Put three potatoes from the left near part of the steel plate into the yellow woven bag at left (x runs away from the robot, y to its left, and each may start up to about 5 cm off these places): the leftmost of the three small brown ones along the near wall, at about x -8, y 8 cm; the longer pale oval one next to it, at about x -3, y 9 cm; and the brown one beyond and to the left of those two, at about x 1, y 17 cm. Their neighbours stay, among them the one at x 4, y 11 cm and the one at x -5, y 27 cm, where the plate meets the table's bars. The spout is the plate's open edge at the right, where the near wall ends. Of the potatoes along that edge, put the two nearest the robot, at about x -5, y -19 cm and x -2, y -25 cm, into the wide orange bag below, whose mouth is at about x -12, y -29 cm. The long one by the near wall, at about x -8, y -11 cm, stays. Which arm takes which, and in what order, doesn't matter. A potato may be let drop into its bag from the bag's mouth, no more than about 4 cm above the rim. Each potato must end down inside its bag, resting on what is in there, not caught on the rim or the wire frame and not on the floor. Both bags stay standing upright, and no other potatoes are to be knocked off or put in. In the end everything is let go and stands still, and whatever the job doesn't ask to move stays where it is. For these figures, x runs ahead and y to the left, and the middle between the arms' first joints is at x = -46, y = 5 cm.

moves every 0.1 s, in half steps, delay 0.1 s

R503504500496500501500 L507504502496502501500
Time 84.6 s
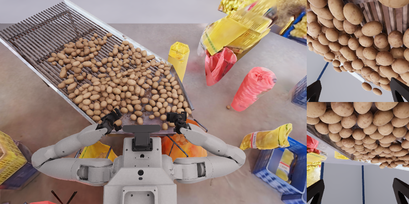C557 R537755393497562578400498498089e628772319 L426755393497563578417542464089e333759312

R505510503493502501500 L514512501493502501500
R515522505483504502500e530440501 L534520505483504499495
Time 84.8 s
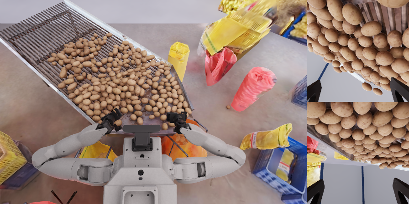C557 R537756393497564577400498498089e628771319 L427756392497564576416540463089e335761314

R522530510476506502500e540420500 L549528508476506500495e542532583
R536538514467508502500e540412500 L567532514469510500491e554528609
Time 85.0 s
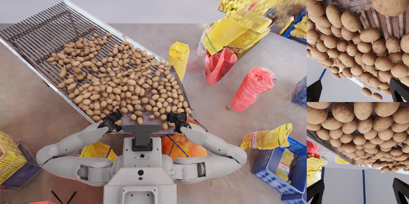C557 R538760393497570571400496499089e631765318 L430760392498570571415537462084e338764319

R545536519466512500500 L577536516463512503494e556504623
R540540519464510502500 L587542518456512504491e555472638
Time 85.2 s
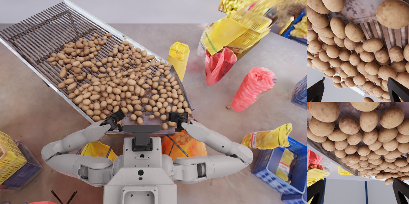C557 R542762394499576565400497502089e634760318 L433761393499574567415534461080e340766324

R530546514463508503500e511462509 L602550521450516503494e557448649
R531544515463508503500e512456511 L611558518443516507491e560428659
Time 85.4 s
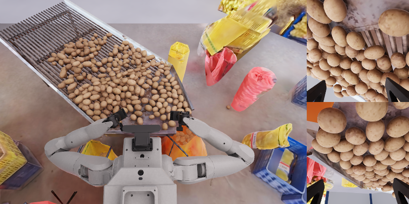C557 R545769395500586551400496506089e635756319 L438765394501580560413531461073e343765332

R540540516462510501500e510458512 L619564522436518508494e568410668
R544532523464512502500 L630570523430520510494e583408677
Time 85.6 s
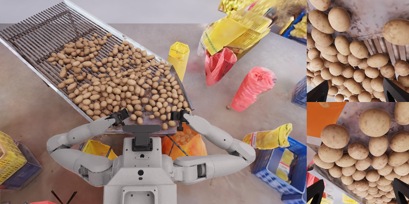C557 R548774395500593538401496510089e636753320 L442767394503584554412528461067e345763337

R538534523467510502500 L639576523425520511500e598410682
R529540515464508504500e497492518 L646580523421522512500e612412683
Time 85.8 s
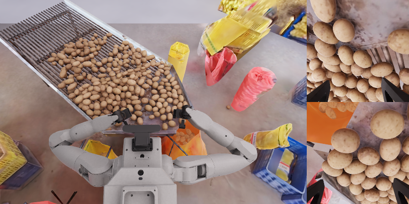C557 R553776398503596528401499514089e636752321 L447771395504589545411524461065e348761344

R523546512463506506500e497488521 L651582523417522513500e624418681
R526530515470506505500 L643576522422522514500e624422670
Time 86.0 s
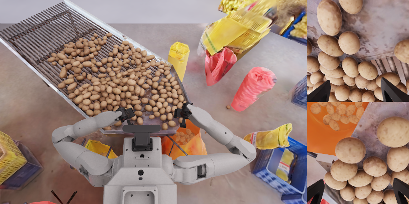C557 R554784396500599512401499515089e636752322 L454775396505594534409519462065e352759351

R528516523479508503500 L634568522428520514500e621424654
R515514514486504502500 L611552518442516513500e602424626
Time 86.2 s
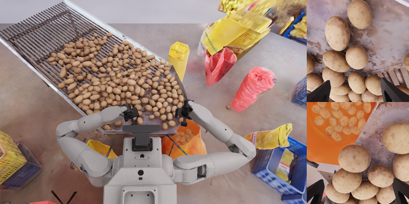C557 R559784399501600506402500519089e635751324 L461780397504598519408511463065e358756359

R502514506489500502500e502480511 L587536518457512511500e582426599
R495508504e503476510 L558520516472508508500e556442568
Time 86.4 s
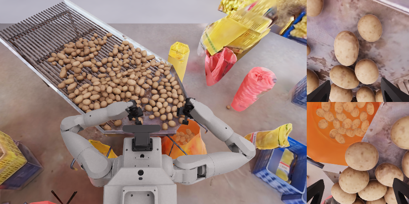C557 R559787399501600501402501520089e635751324 L468784397502600506406504466065e364751366

R498494507e505478506 L533506514487504506500e533462538
R502484511 L512494511
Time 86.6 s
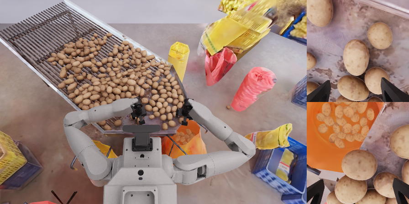C557 R558788398501600499402501518089e635749325 L472785399500600499405500468065e368747371

R502490509 L501496502
L494506500
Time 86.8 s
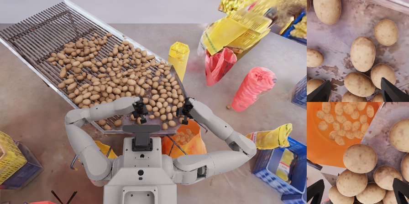C557 R559786400501600501402501519089e635748325 L473783399501600501405501468065e369746372

L496506498
L496506498
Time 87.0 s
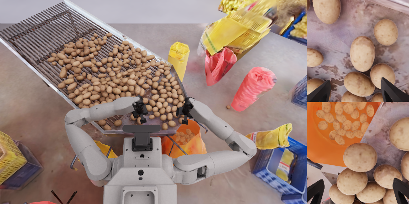C557 R559786400501600501402501519089e635748325 L473783399501600500405501468065e369746372

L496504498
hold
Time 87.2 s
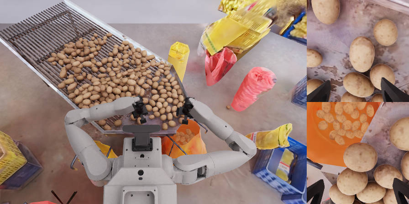C557 R559786400501600501402501519089e635748325 L472784399500600500405500468065e369746372

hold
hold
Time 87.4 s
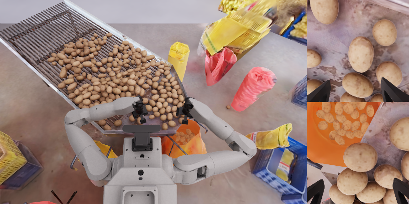C557 R559786400501600501402501519089e635748325 L472784399500600500405500468065e369746372

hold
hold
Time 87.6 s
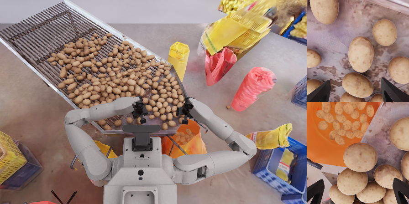C557 R559786400501600501402501519089e635748325 L472784399500600500405500468065e369746372

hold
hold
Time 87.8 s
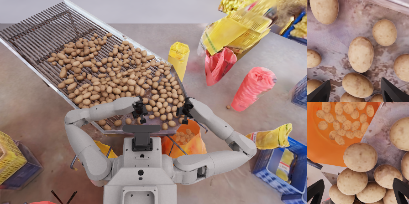C557 R559786400501600501402501519089e635748325 L472784399500600500405500468065e369746372

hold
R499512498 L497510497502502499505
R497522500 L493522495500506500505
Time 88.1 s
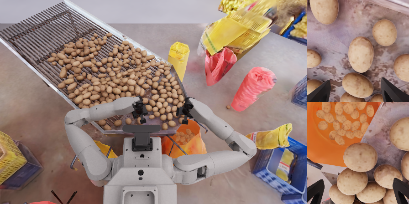C557 R559786400500600501402500519089e635748325 L472784399500600501405500468066e368746371

R497538500 L489538491499510498500e481478493
R497550500e503494497 L489546491499510498500e478468493
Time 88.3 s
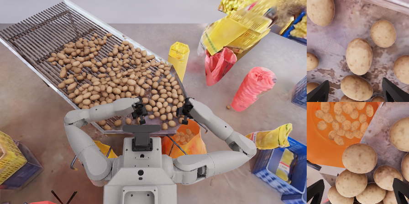C557 R559788400501600501402500519089e635749325 L472787398500600500404500471068e367746371

R496552498e503490497 L487538498501506502500
R500540503 L497524508
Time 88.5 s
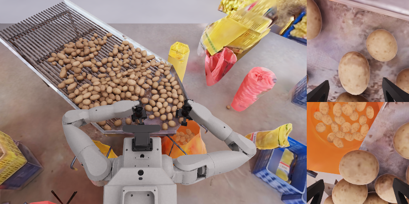C557 R557797398500600497402500518089e635749325 L470794397500600499404499474068e365744370

R505520512507500499500 L503530503e498484504
R505526506 L502534499e498482504
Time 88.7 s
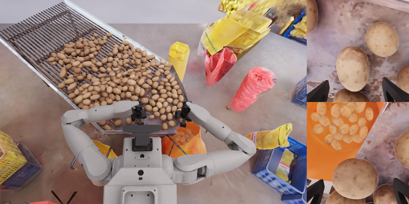C557 R557798400500600501402500518089e635749325 L470797397500600500403500474068e365743370

R502528499 L500524500
R500528494 L507508508
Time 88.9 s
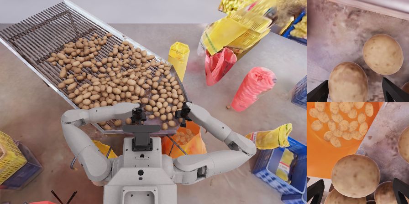C557 R558801400500600502402500518089e635749324 L469801396499600499403499474068e365743370

R499522496e501490502 L504512502
R499516496e503488503 L504512499
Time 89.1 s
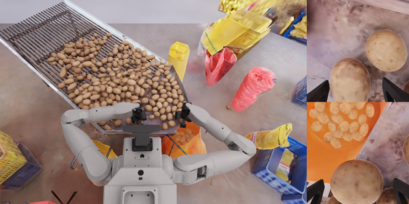C557 R557803399500600501402500518089e636750324 L469801397500600500403500474068e365743370

R501502504502500499460 L504510499499500498460
R506492510504502499460 L504506499499500498460
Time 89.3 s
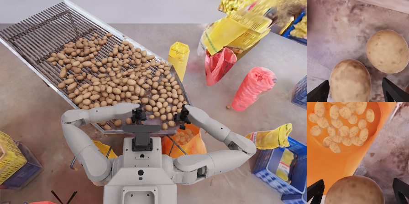C557 R557805398500600500401500517075e636749324 L469802396500600500403500474056e365743369

R504498505502502499460 L504502502500500500460
R503500503500502500460 L503500500500500500460
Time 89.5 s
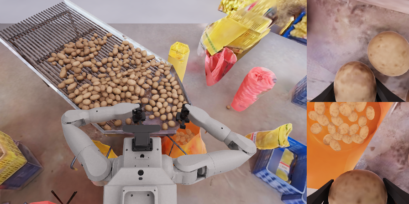C557 R557805399500600500402500517062e636749325 L470802396500600500403500474045e365743369

R503500503500502500460 L503500500500500500460
R501500502502500499460 L503500500500500500460
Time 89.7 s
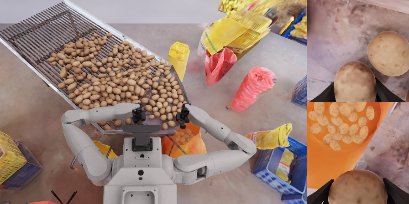C557 R557805399500600500402500518062e636749325 L470802396500600500403500474045e365743370

hold
hold
hold
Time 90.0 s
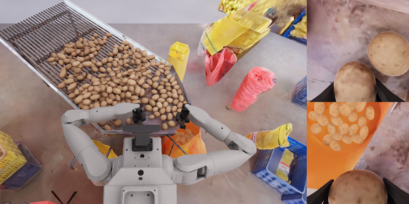C557 R557805399500600500402500518062e636749325 L470802396500600500403500474045e365743370

hold
hold
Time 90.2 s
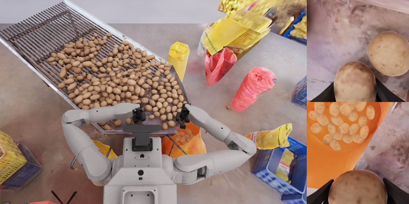C557 R557805399500600500402500518062e636749325 L470802396500600500403500474045e365743370

R500494500 L501486502
R501488502 L500472500
R500474500 L495434497
R500458500 L489400496
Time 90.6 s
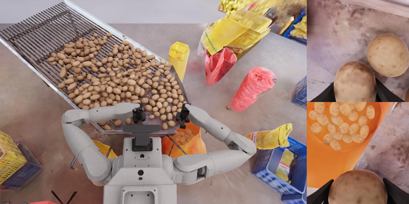C557 R557804399501600500402500518062e636748325 L470800395499600498403499474045e365742370

R500442503 L459392477503496497490
R498436504 L424406460504492499490e422422443
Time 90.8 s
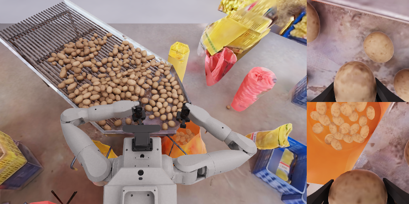C557 R558799399501600500402501518062e636747325 L469787394501600500403501474045e362737369

R502438496e508464501 L394442441501490502490e402434413
R504440489e512458492 L386462434501490502490e396450394
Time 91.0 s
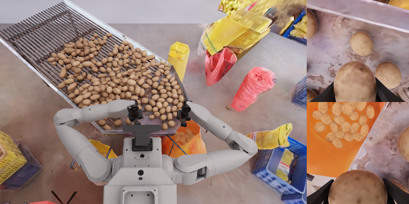C557 R557794399501600501402500518062e636744325 L460783388500600499404499472045e355732363

R513444475 L383472431503488500490e396470376
R519450470 L378484425502488499490e395484359
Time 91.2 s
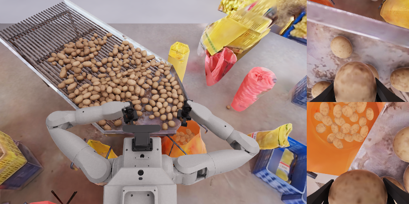C557 R558791397500600500402500518062e637742324 L454781385500600499405500470045e350729358

R524472461 L376494419500488500490e400492343
R523490454 L373496416500488500490e403496325
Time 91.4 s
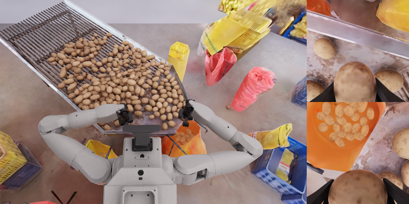C557 R561786394501600501402501518062e639738320 L444780379500600500406500467045e341728347

R522500452 L371496413502486499490e408498310
R521504451 L368496410502486499490e415500293
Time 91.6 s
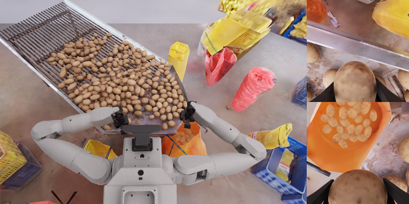C557 R563785390501600502402501519062e641735315 L437780374500600500406500465045e336728337

R521516453 L364498409502486499490e424502276
R522526455 L360498404500486500490e433500259
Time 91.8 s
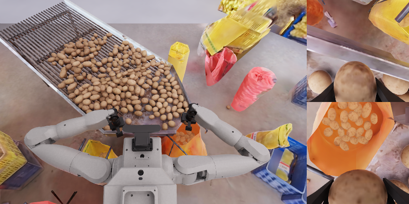C557 R564786387501600502402500519062e642733311 L432780371500600500407500464045e332728329

R519540460 L356506400500486500490e445498242
R514548464 L353510396500484500490e459496224
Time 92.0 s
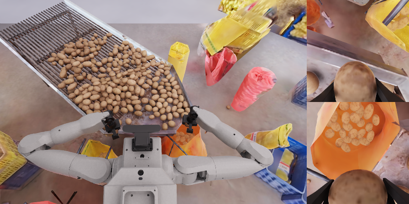C557 R566788383501600502402500519062e643731307 L425780367500600500408500462045e329728319

R510552475 L348524393501484502490e474490211
R504554480 L344536389501484502490e491480197
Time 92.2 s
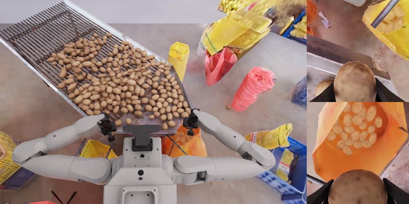C557 R568793381501600502402501519062e644730304 L419780363500600500408500460045e326728308

R501556486 L339564383501484502490e508468190
R499558490 L334588377500482503490e525452188
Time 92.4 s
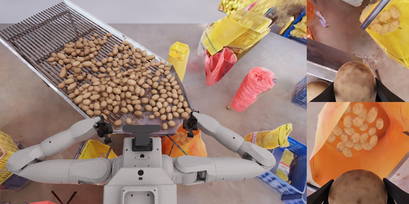C557 R568798379501600502402501518062e644730303 L413782360501600500409501458045e324728297

R498558494 L336628377498484501490e535438215
R499556498 L341662376497484503490e538424249
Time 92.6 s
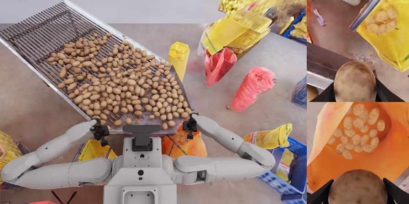C557 R569804379502600502402501518062e644731303 L407785357501600502410502457045e324727285

R496548498 L359676381495486504490e535420304
R496540495 L379678390493488504490e528422363
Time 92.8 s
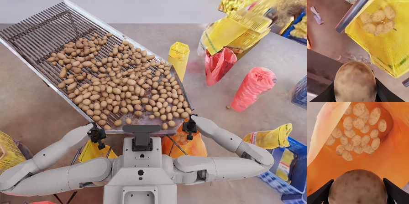C557 R569809379502600502402501518062e643732304 L401792353502600503411503454045e325726274

R497528497 L402654407493492504490e521426411
R497518497 L425630422493496504490e514434449
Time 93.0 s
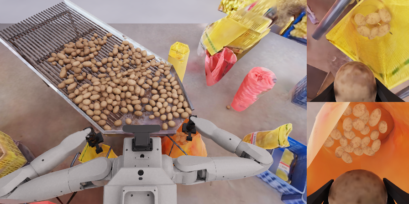C557 R569813378502600501402501518062e643734304 L394803349502600503413503451045e326722266

R496512498498500501522 L444600435494498502522e509442471
R496510498498500501522 L459574449494498502522e505450488
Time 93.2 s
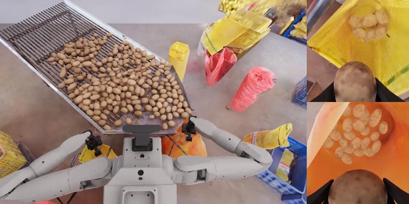C557 R569814378502600501402501518062e643734304 L391810345502600502413502451046e327719263

R497506500500502503520 L469550461495498504521e503464495
R497504500 L481530474497500503505e503476497
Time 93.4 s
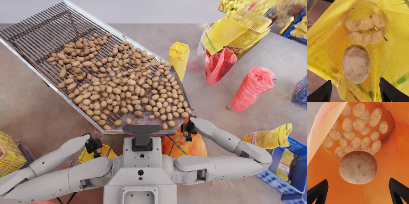C557 R568814379501600502402501518082e643734305 L388815342501600501413502451065e327716263

R500502497 L490512485
hold
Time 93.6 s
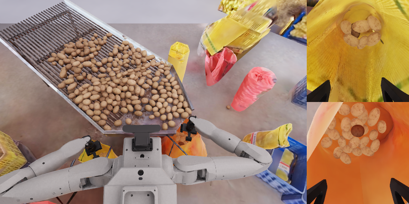C557 R568815379500600502402500518082e643734305 L387817340500600499413500451065e327714263

L498496501
R497502497
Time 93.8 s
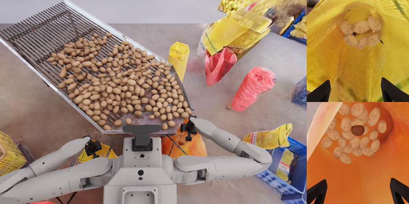C557 R568815379500600502402500518082e643734305 L387817340500600500413500451065e327714263

hold
hold
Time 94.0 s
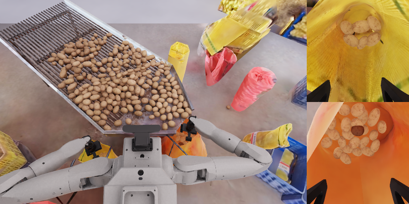C557 R568815379500600502402500518082e643734305 L387817340500600500413500451065e327714263

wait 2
R500492500 L503486503
R500486500 L505472506
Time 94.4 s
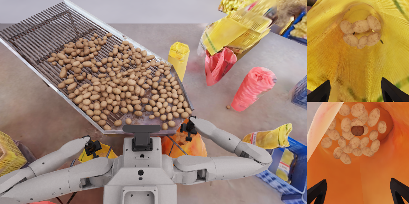C557 R568815378500600501402500518082e643734305 L387816340501600499413500450065e327714262

R500466500 L513438515
R501448502 L524412522500498500500
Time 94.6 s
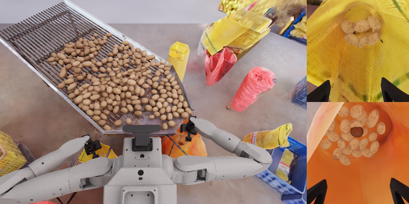C557 R568814378499600500402499519082e643734304 L388811341500600499413500450065e328714262

R501426504 L539394540
R500420503 L551392551503498500500e487516553
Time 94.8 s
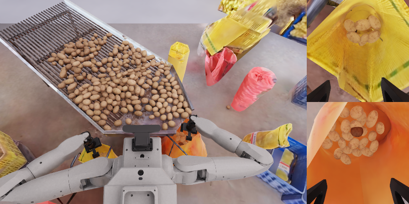C557 R568807378499600500402499520082e644732303 L390800344500600498414499449065e327714263

R491420505502500499500 L565410563e480532591
R484422511502502499500 L575434562502500499500
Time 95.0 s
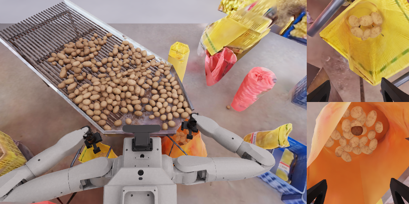C557 R568801378500600500402500520082e644731303 L394791349499600501415499447065e326715267

R467430517503508500500 L578460560
R454440523503510500500 L581462573502498499500e494564650
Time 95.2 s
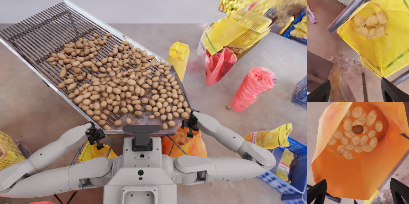C557 R566793379501600500403501524082e643730305 L402786354500600499415499447065e324720280

R443456525501510502500 L586472582502498499505e503570663
R438466526501510502500 L596478584500498497505e516574679
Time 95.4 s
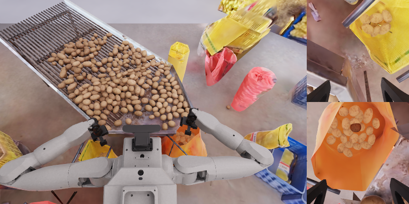C557 R561788381501600500404501528082e642733310 L406784359499600500416499446067e324725290

R438478526501512502500 L605484595e531578692
R439484531501514502500 L613490601502496499500e547580702
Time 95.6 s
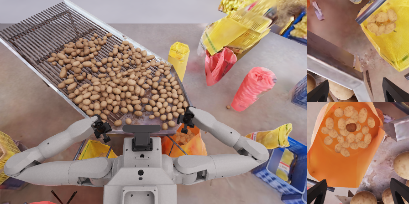C557 R556786383501600500405501532082e640737317 L411782365499600501416500445069e325729300

R441490529501514502500 L625498606e563580712
R440494528501512502500 L636500615499496498500e578574720
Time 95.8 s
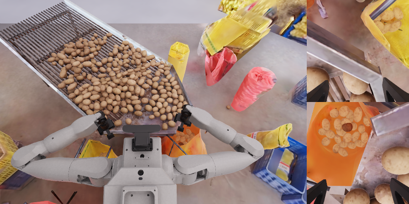C557 R552786385500600500407500537082e639739322 L415782369500600500417500445069e326732308

R443494528501512502500 L645498626500494497500e593564726
R444496530502512499500 L654498634e607550727
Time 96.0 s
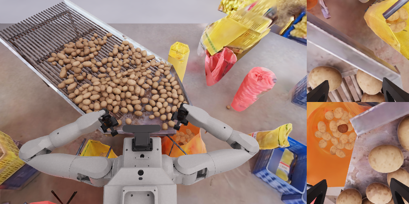C557 R546785388500600500409500541082e636743328 L421782374500600500417500444069e329736318

R451496526502510499500e473502560 L652498628500496500500e610534714
R456496519501508502500e478490551 L648496623500496500500e611518700
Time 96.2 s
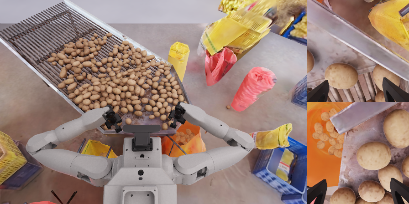C557 R540786391501600500411501546082e632745335 L429783382501600500418500443069e334739331

R470490518503506500500 L628496606e599498668
R483482520504504499500 L608494586e583484637
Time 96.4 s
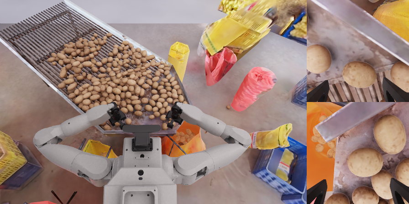C557 R537786392501600500412501548082e630745339 L436783388501600499419500442069e339740341

R492490509 L579492561e562482597
R494496502e500486506 L548490538e538484557
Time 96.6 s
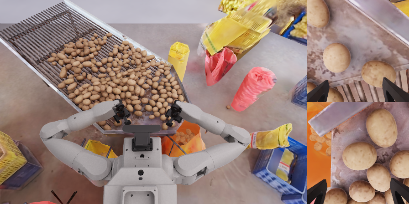C557 R536785393500600501413500549082e630744340 L443783394500600499419499441069e345739349

Re503486500 L520492514
R501492504
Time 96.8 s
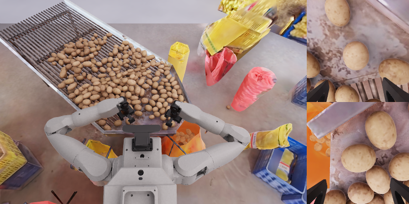C557 R536786392501600500412501548082e630744341 L447782397501600501418501442069e347738353

R500490506 L496502498
R501496502
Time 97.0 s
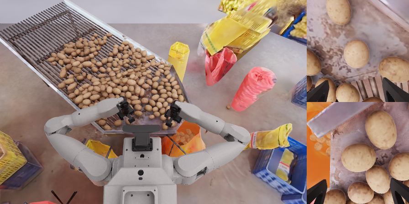C557 R536785393501600500412501548082e630743341 L446781397501600501419501442069e347738353

hold
hold
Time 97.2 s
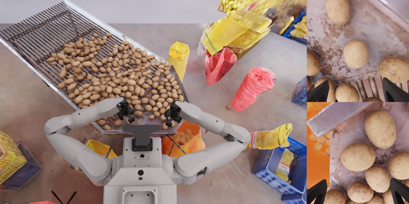C557 R536785393501600501413501549082e630743341 L446781397501600501419501442069e347738353

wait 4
R500512500500500500505 L502506499500490500500
R498524501501500502505 L502512499500482500500
R500540500 L503516497500470500500
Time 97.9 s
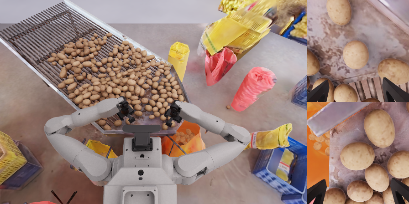C557 R536785393500600501413499549084e630743341 L446782396500600500422500438069e347738353

R504554499e503498495 L503516497501464502500e497474503
R505556496e503496497 L503530500503472500500e497472503
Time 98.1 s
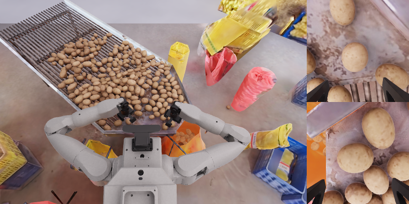C557 R535792393499600501413499549086e630744340 L446786395500600499431499427069e347738353

R505542503 L503536503503480500500
R503526513 L502532509504490499500
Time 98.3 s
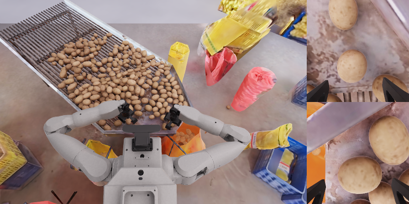C557 R536796392500600501413500549086e630744340 L447789395500600499437499422069e347736353

R504534505 L501538504
R499536496 L500544500
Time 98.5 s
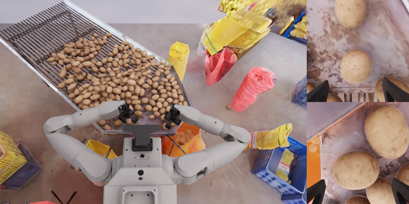C557 R536798394500600502413499549086e630744340 L447792396500600500438501422069e347737353

R499534493 L500538500e501506502
R499524496e498494504 L501528502e501502502
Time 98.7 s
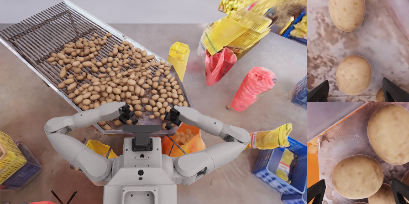C557 R536801393500600502413499549086e630745339 L446797395500600500438500421069e347738352

R500520497e500490506 L503522500
R500506503500500500460 L505512503
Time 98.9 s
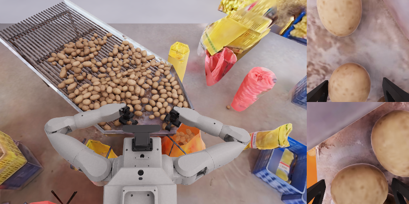C557 R537805391501600499412501548086e630744339 L446800394500600499438499421069e347739352

R498496510503502500460 L504514502
R501500504502502499460 L504510502500500500460
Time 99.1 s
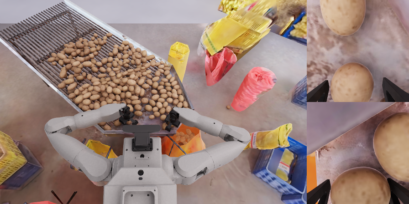C557 R536804392500600501413500549064e630744339 L446800395500600500438500421069e347739352

R501502502499500498460 L503508500500500500460
R500502500500500500460 L503502503502502499460
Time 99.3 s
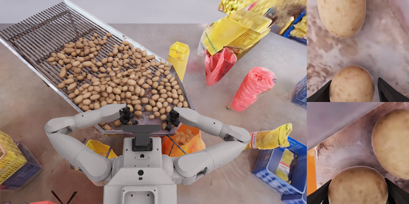C557 R536804392500600501413500549064e630744339 L446801395500600500438500421048e347739352

R498502501500500500460 L501500502503502500460
L501500502503500500460
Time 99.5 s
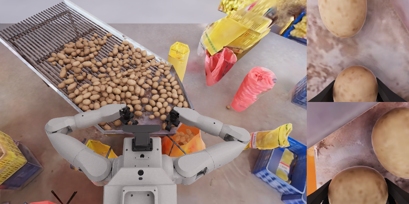C557 R536804392500600501413500549064e630744339 L446801395500600500438500421048e347739352

L503500503502500499460
hold
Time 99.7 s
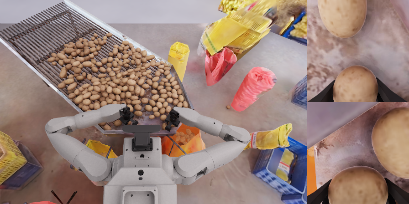C557 R536804392500600500413500549064e630744339 L446801395500600500438500421048e347740352

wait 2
R500492500 L501486502
R500484500 L501472502
R500462500 L493434492
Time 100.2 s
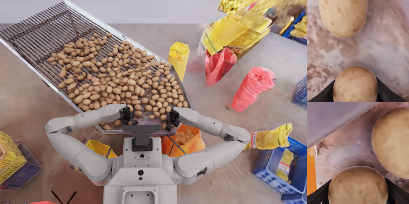C557 R536804392500600500413500549064e630744340 L447801395501600500438500421048e347739352

R501440504 L485400486
R507424502 L454396465501494502490
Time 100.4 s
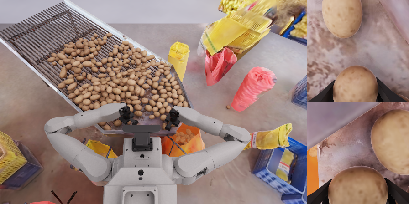C557 R536799392500600499413500549064e630742340 L446792393501600499438500422048e345736351

R516420497 L428414446503490503490
R538438486e527456464 L409450425500488503490
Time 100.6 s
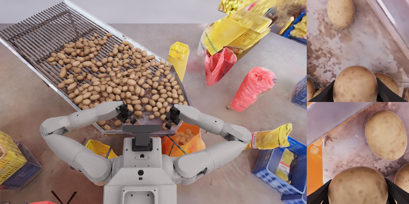C557 R536792392499600500413500549064e631740340 L441782389501600501439501420048e341732345

R556456479e536458443 L405472420500486500490e431472370
R566472475 L404486419500486500490e436478357
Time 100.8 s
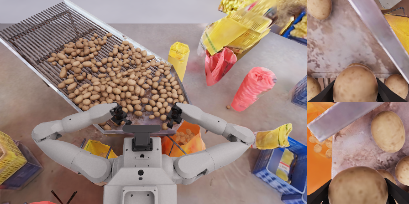C557 R541788390500600500413500549064e634736335 L433781382500600500442500418048e335730336

R566482475 L400490414500486500490e440484341
R563494472 L396490413500486500490e445490326
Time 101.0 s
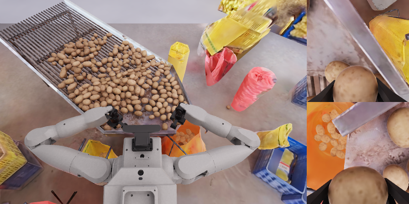C557 R547786388501600500413500549064e637734328 L427780376500600500445500417048e331729326

R562498471 L394496404500486500490e454494308
R563508469 L390502399498484501490e462494293
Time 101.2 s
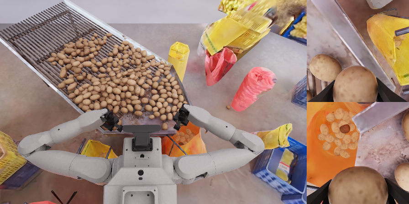C557 R552786386501600500413500549064e639732323 L422780373500600501446501416048e328728318

R563514469 L388508393498484501490e473492278
R561534469 L384522389498484501490e486488262
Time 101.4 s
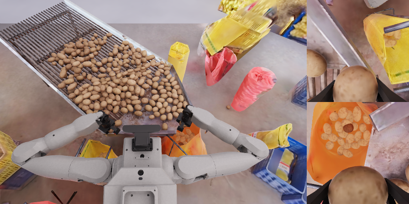C557 R558786383500600501413499549064e642731314 L414780366500600501449501414048e325728304

R559548471 L380534384498484501490e501480249
R544566475 L374560381498482501490e514470240
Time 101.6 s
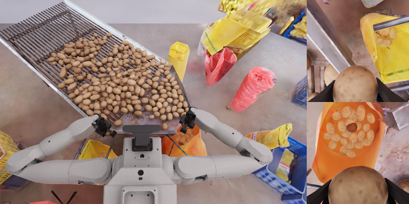C557 R563789381500600501413499549064e643730309 L410781362501600501450501413048e324728296

R531574481 L371584377498482501490e529454238
R516578489 L377622378498482501490e535440264
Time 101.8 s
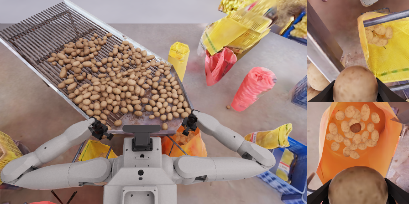C557 R567798379500600501413500550064e644730303 L403784357501600502453502412048e324727282

R506578495 L382656377496482501490e538428302
R503568497 L401668390496486501490e531426358
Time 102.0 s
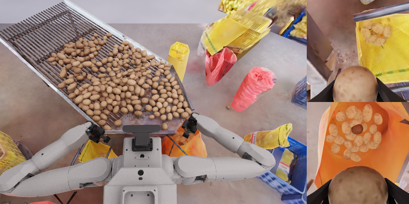C557 R568804378500600501413500550064e644731303 L399789354501600503455503411048e325725273

R499556498 L418668404494488502490e521430414
R500538497 L436644423494492502490e513436454
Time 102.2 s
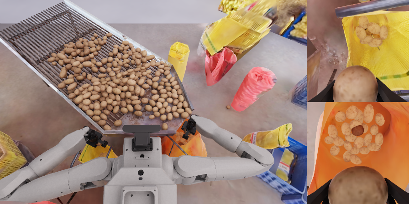C557 R568812378500600500413500549064e643732304 L393800348501600503458503409048e327722264

R502524499 L451622437494494502490e507446484
R501514502502500499522 L463594447494496502522e503454497
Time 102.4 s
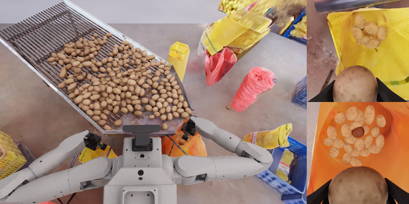C557 R568814378500600500413500549064e643733305 L390807346501600503459503409048e327719262

R501510502502500499522 L474570457494498502522e501462504
R500504500500500500520 L481546469496498501520e501472504
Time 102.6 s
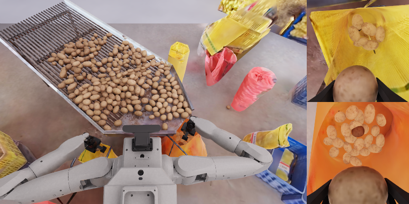C557 R568814378501600501413500549081e643733305 L389813343501600502460502408065e327716263

L489524481496500501505
L492508488
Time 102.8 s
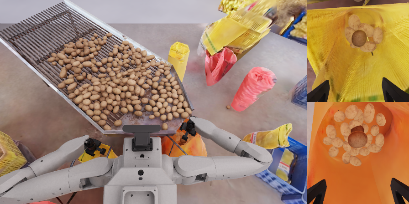C557 R568815378501600501413500549083e643733305 L388816341501600501460501408068e327715263

L496498498
hold
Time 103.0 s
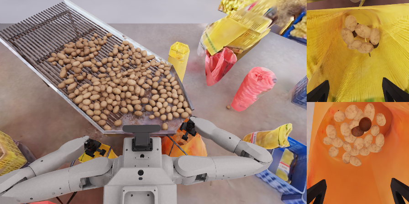C557 R568815378501600501413500549083e643733305 L387817340501600500460500408068e327714263

hold
hold
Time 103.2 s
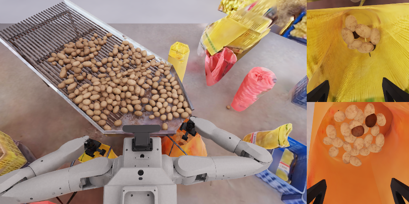C557 R568815378501600501413500549083e643733305 L387817340501600500460500408069e327714263

hold
R500484500 L501486502
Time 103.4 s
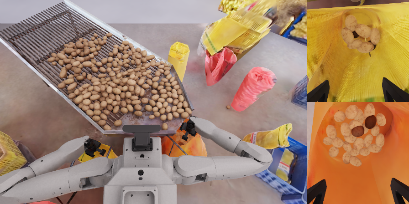C557 R568815378501600501413500549083e643733305 L387817340501600500460500408069e327714263

R500468500 L505472503500502500500
R498426501500500500505 L518438511502508499500
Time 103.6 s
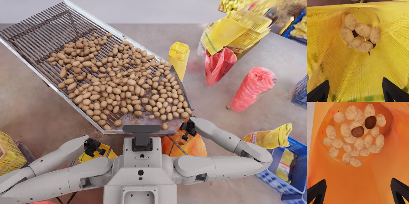C557 R568814377500600500413500549083e643733305 L387814341500600500460500409069e327714262

R500386506503500500505 L531412515500512500500
R499376508 L552394530503522500500
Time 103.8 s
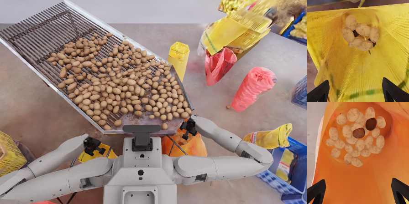C557 R567804378500600499413501549087e644731304 L389806342500600499456499410069e327713262

R502388506 L567392538502528499500
R501422502 L582412546503534497500
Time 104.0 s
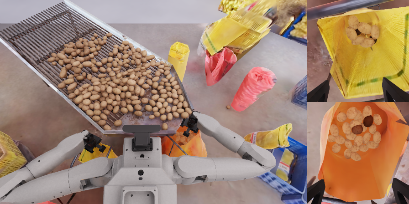C557 R568792378500600500413500550087e644729302 L394795345499600498449498414069e327715266

R498448501 L587432549503536497500e481544619
R498476501 L590456547500536497500
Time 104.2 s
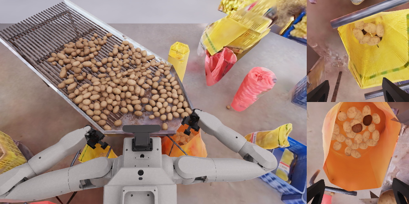C557 R568787379500600501413499550087e644728302 L401787350499600501440500420069e325719275

R499490498 L592470543499538498500e494560650
R499496498 L597484543497540497500e505572662
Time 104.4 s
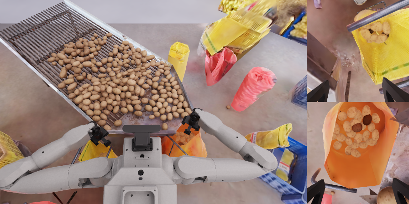C557 R568787379500600501413499550087e644728302 L406785352499600501434500425069e324722283

R499496498 L605482558502544499500e518576677
R499496498 L611488565502548499500e532580691
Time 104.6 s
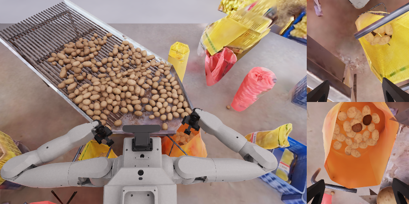C557 R568787379500600501413499550087e644728302 L414783356500600500426500432069e324728295

R499496498 L623496566502552499500e548584704
L635502569499556498500e566586715
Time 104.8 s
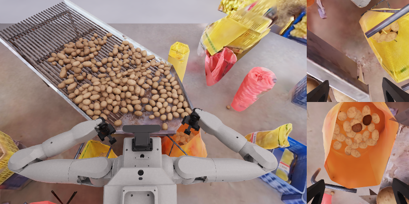C557 R568786378500600501413499550087e644728302 L419783360500600500420500439069e326732306

L646502575499560498500e581580723
L658502583502566499500e600572733
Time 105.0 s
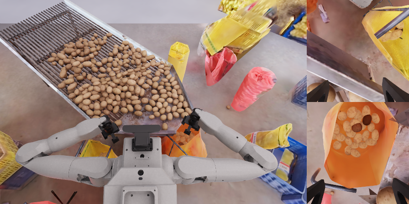C557 R568786378500600501413499549087e644728302 L425784363500600499415500447069e328736316

L669504590502570499500e616558737
L680504596502576499500e633544741
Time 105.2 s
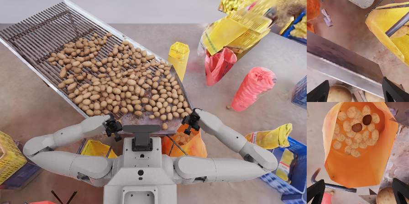C557 R568786378500600501413499549087e644728301 L432784367500600499410500456069e332739326

L691502600503580500500e647530740
L685502597503578500500e649512726
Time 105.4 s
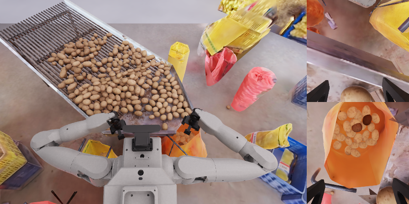C557 R568786378500600501413499549087e644728301 L439784371501600499406501466069e337741336

L680502593501576502500e648496710
L658500580503566503500e634478681
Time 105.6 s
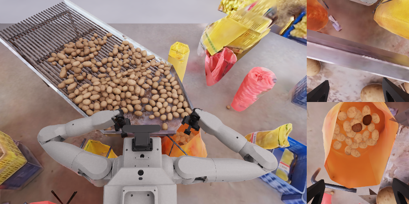C557 R568786378500600501413499549087e644728301 L446785376501600499403501477069e343742345

L635498566503556503500e616464651
L606496546501542502500e589464613
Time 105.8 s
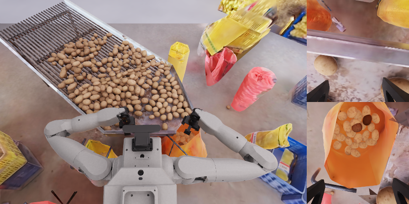C557 R568786378500600501413499549087e644728301 L452785379501600499401501486069e348742352

L574494531503528500500e562470576
L540492516503514500500e533482538
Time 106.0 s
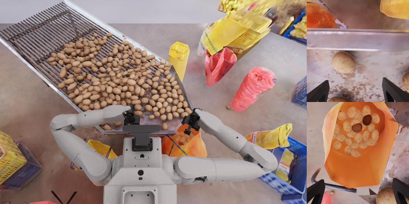C557 R568786378500600501413499549087e644728301 L463785384500600500400500500069e355739362

L511496504
L496502498
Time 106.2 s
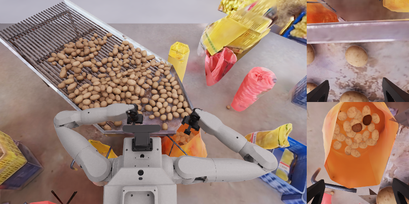C557 R568786378500600501413499549087e644728301 L464784384501600501400501501069e357737365

L497502497
L497502497
L497502497
hold
L499514498
L500526500
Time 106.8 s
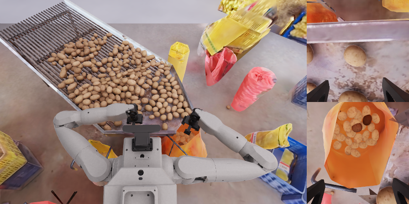C557 R568786378500600501413499549087e644728301 L464784384500600501400500501069e357738364

L500540503e498488501
L501548502e498488501
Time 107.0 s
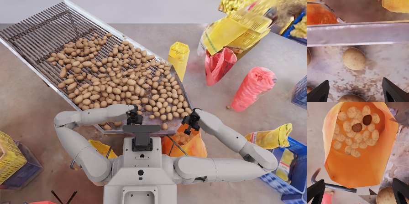C557 R568786378500600501413499549087e644728301 L464790383501600499400501502069e357738364

L498540507
L503532510
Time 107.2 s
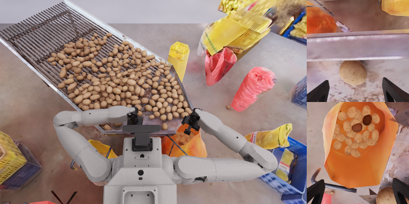C557 R568786378500600501413499549087e644728301 L463793384500600500400500501069e357738364

L503538503
L500540497
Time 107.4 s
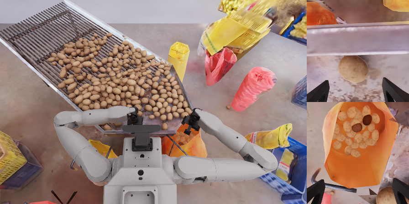C557 R568786378500600501413499549087e644728301 L463797385500600500400500501069e357739364

L503530497
L503524497
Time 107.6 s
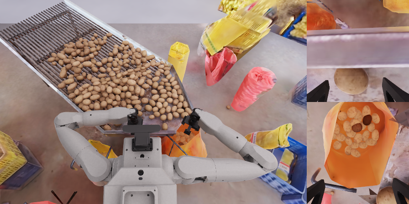C557 R568786378500600501413499549087e644728301 L463800384500600500400500501069e357741363

L503518497
L504516499
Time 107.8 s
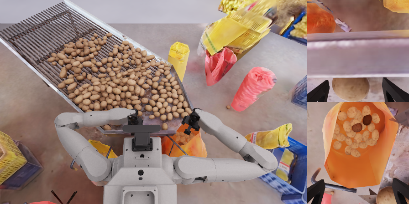C557 R568786378500600501413499549087e644728301 L463802384500600500400500501069e357742363

L504510499500500500460
L504506499500500500460e503516497
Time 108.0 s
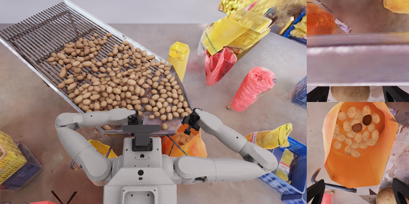C557 R568786378500600501413499549087e644728301 L463803384500600500400500501056e357742363

L503502500502500499460e502514499
L503502500502500499460
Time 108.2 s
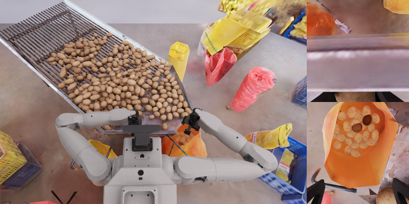C557 R568786378500600501413499549087e644728301 L463804384500600500400500501044e357743363

L503502500500500500460
L503500500500500500460
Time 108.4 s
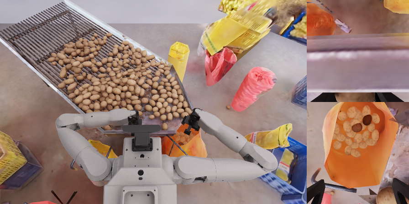C557 R568786378500600501413499549087e644728301 L463804384500600500400500501044e357744363

L503500500
L503486500
L501472502
L496432498
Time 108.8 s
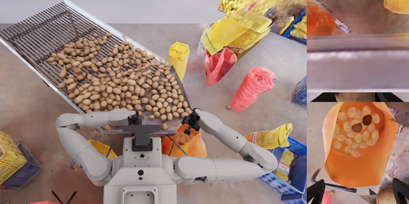C557 R568786378500600501413499549087e644728301 L463803383500600499400500501044e357743363

L492398499502498499490
L460390481504492499490
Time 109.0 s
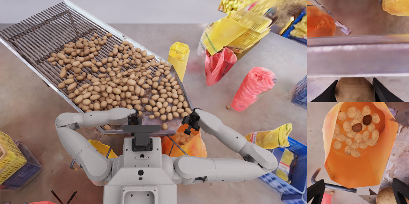C557 R568786378500600501413499549087e644728301 L464794382500600498400500501044e356739363

L425404467506486500490
L399440450501482502490e410440401
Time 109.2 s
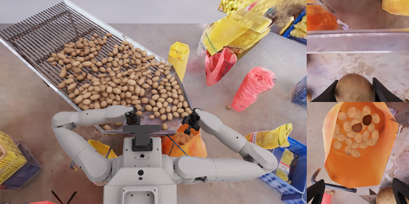C557 R568786378500600501413499549087e644728301 L458783380501600501400501498044e351734358

L392466448500480500490e407452382
L391480446500478500490e411470365
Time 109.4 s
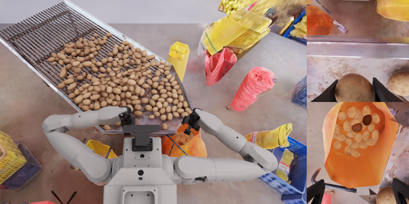C557 R568786378500600501413499549087e644728301 L449782374499600499400499493044e344730350

L387482444503478500490e413484346
L382492436500478500490e417492329
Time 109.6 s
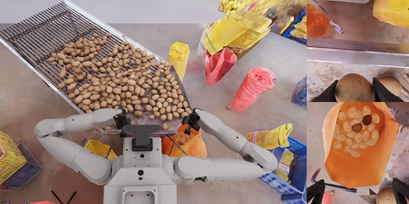C557 R568786378500600501413499549087e644728301 L442780372500600500401500487044e338729341

L376496429500478500490e421496310
L372498428500476500490e428496290
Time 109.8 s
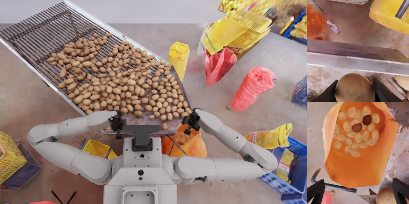C557 R568786378500600501413499549087e644728301 L436780369500600500401500484044e334728333

L368498423500474500490e437496272
L363504420500474500490e450496254
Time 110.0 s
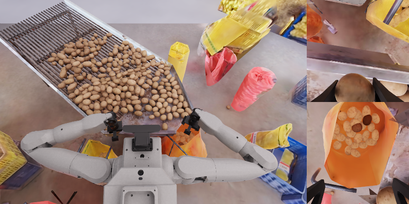C557 R568786378500600501413499549087e644728301 L428780364500600500402500479044e329728320

L356508415500472500490e461494236
L351522412500472500490e476488220
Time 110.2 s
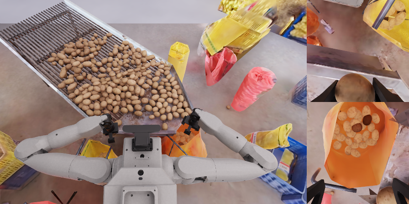C557 R568786378500600501413499549087e644728301 L422780361500600500403500476044e326728310

L344534407500470500490e493480203
L338560400500468500490e509468194
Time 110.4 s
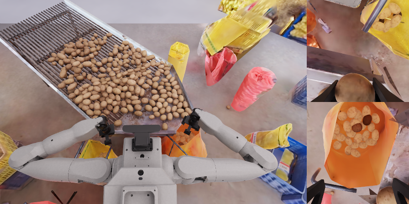C557 R568786378500600501413499549087e644728301 L416781358501600500404501472044e325728299

L330584393501468502490e528454192
L331626392500468503490e536440216
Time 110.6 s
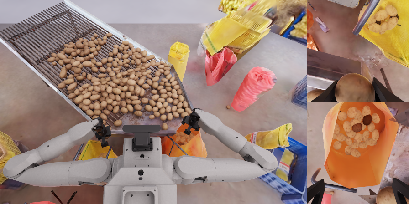C557 R568786378500600501413499549087e644728301 L410784355501600501405502468044e324727287

L333662391497468503490e540426252
L352678395495472504490e536424308
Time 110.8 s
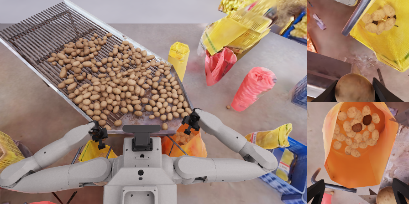C557 R568786378500600501413499549087e644728301 L405788354502600503406503465044e324726279

L373682404494478505490e527424369
L397656417494484505490e519430418
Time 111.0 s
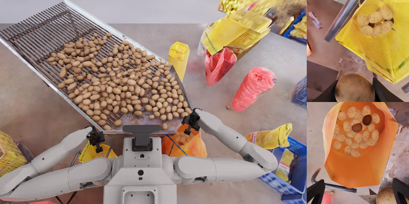C557 R568786378500600501413499549087e644728301 L396799349502600503409503458044e326723267

L423632432494490502490e512436456
L443602443494494502522e507444478
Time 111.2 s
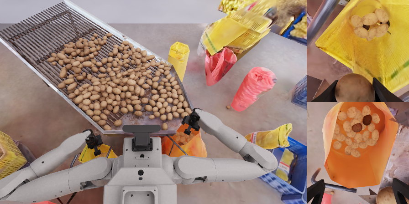C557 R568786378500600501413499549087e644728301 L392807346502600502410502457044e327720263

L458576454495496504522e503454495
L470552465495496504520e502466499
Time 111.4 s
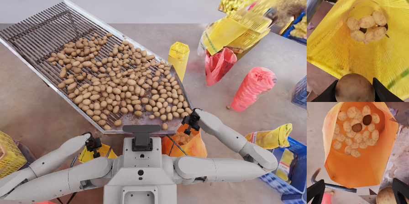C557 R568786378500600501413499549087e644728301 L389813343501600501410502455060e327717263

L482530479497498503505e501478502
L492512488
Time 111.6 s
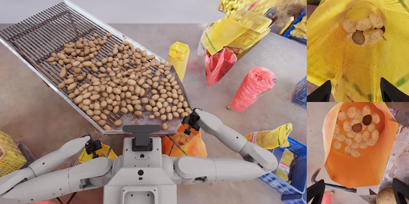C557 R568786378500600501413499549087e644728301 L387817340500600500411500455063e327715263

hold
L497498503
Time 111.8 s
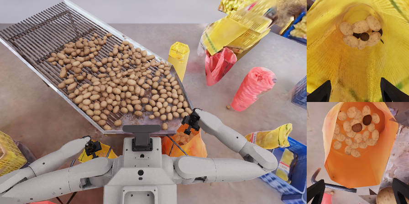C557 R568786378500600501413499549087e644728301 L387817340500600499411500455064e327714263

L497498503
hold
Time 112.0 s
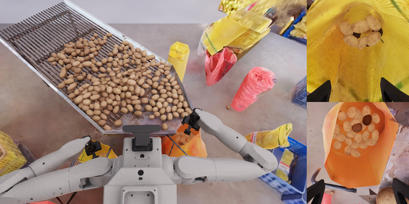C557 R568786378500600501413499549087e644728301 L387817340500600499411500455064e327714263

hold
L500482500500500500506
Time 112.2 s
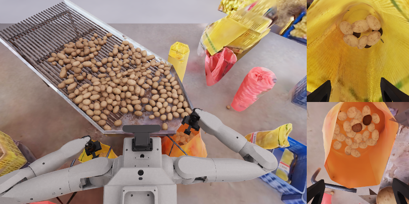C557 R568786378500600501413499549087e644728301 L387817340500600500411500455064e327714262

L500466500500500500506
L498426501500500500520
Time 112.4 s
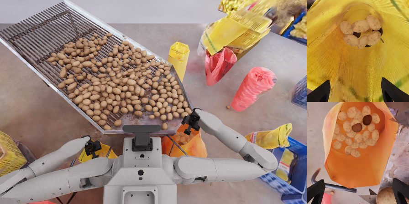C557 R568786378500600501413499549087e644728301 L387814340500600500411500454068e328713261

L500396500500500500517
L498386501503500500515e522458449
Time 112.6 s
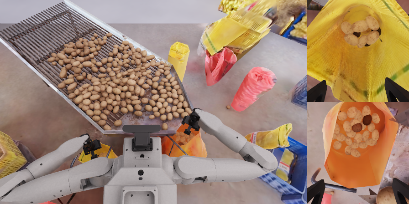C557 R568786378500600501413499549087e644728301 L387804340501600499411500455084e329711257

L496398498503498500506e522460455
L495432494
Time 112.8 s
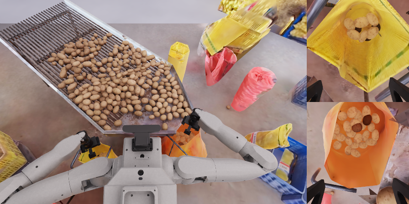C557 R568786378500600501413499549087e644728301 L387792342501600501411501455088e331707252

L496460493
L499480498
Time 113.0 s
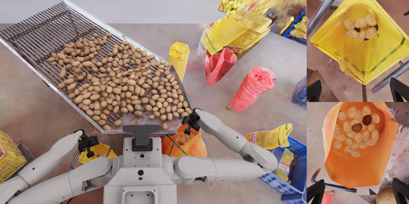C557 R568786378500600501413499549087e644728301 L386788340500600500412500453088e332705250

L503494500
hold
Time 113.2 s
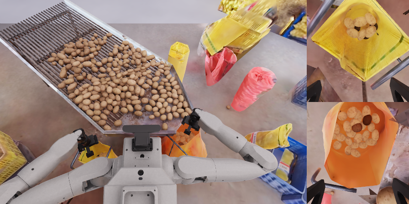C557 R568786378500600501413499549087e644728301 L386787341501600501411501454088e333705250

hold
hold
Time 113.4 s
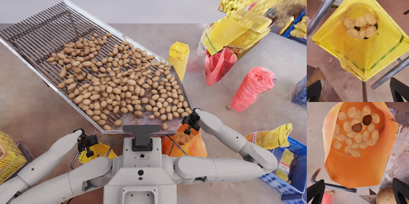C557 R568786378500600501413499549087e644728301 L386787341501600501411501454088e333705250

hold
hold
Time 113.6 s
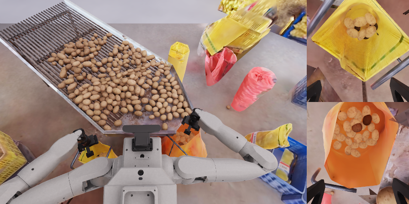C557 R568786378500600501413499549087e644728301 L386787340500600501411501454088e333705250

hold
hold
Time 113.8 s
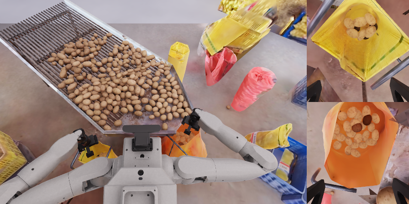C557 R568786378500600501413499549087e644728301 L386787340500600500411501454088e333705250

hold
hold
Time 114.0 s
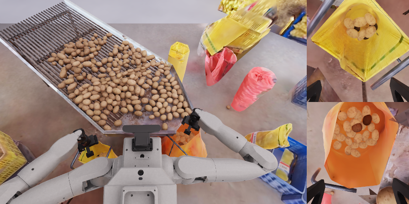C557 R568786378500600501413499549087e644728301 L386787340500600500411501454088e333705250

hold
hold
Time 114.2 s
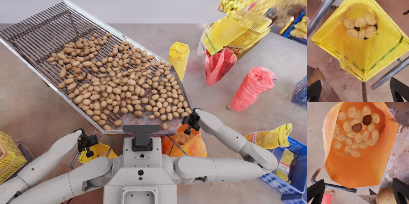C557 R568786378500600501413499549087e644728301 L386787340500600500411501454088e333705250

hold
hold
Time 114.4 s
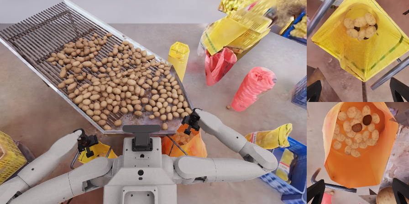C557 R568786378500600501413499549087e644728301 L386787340500600500411501454088e333705250

done
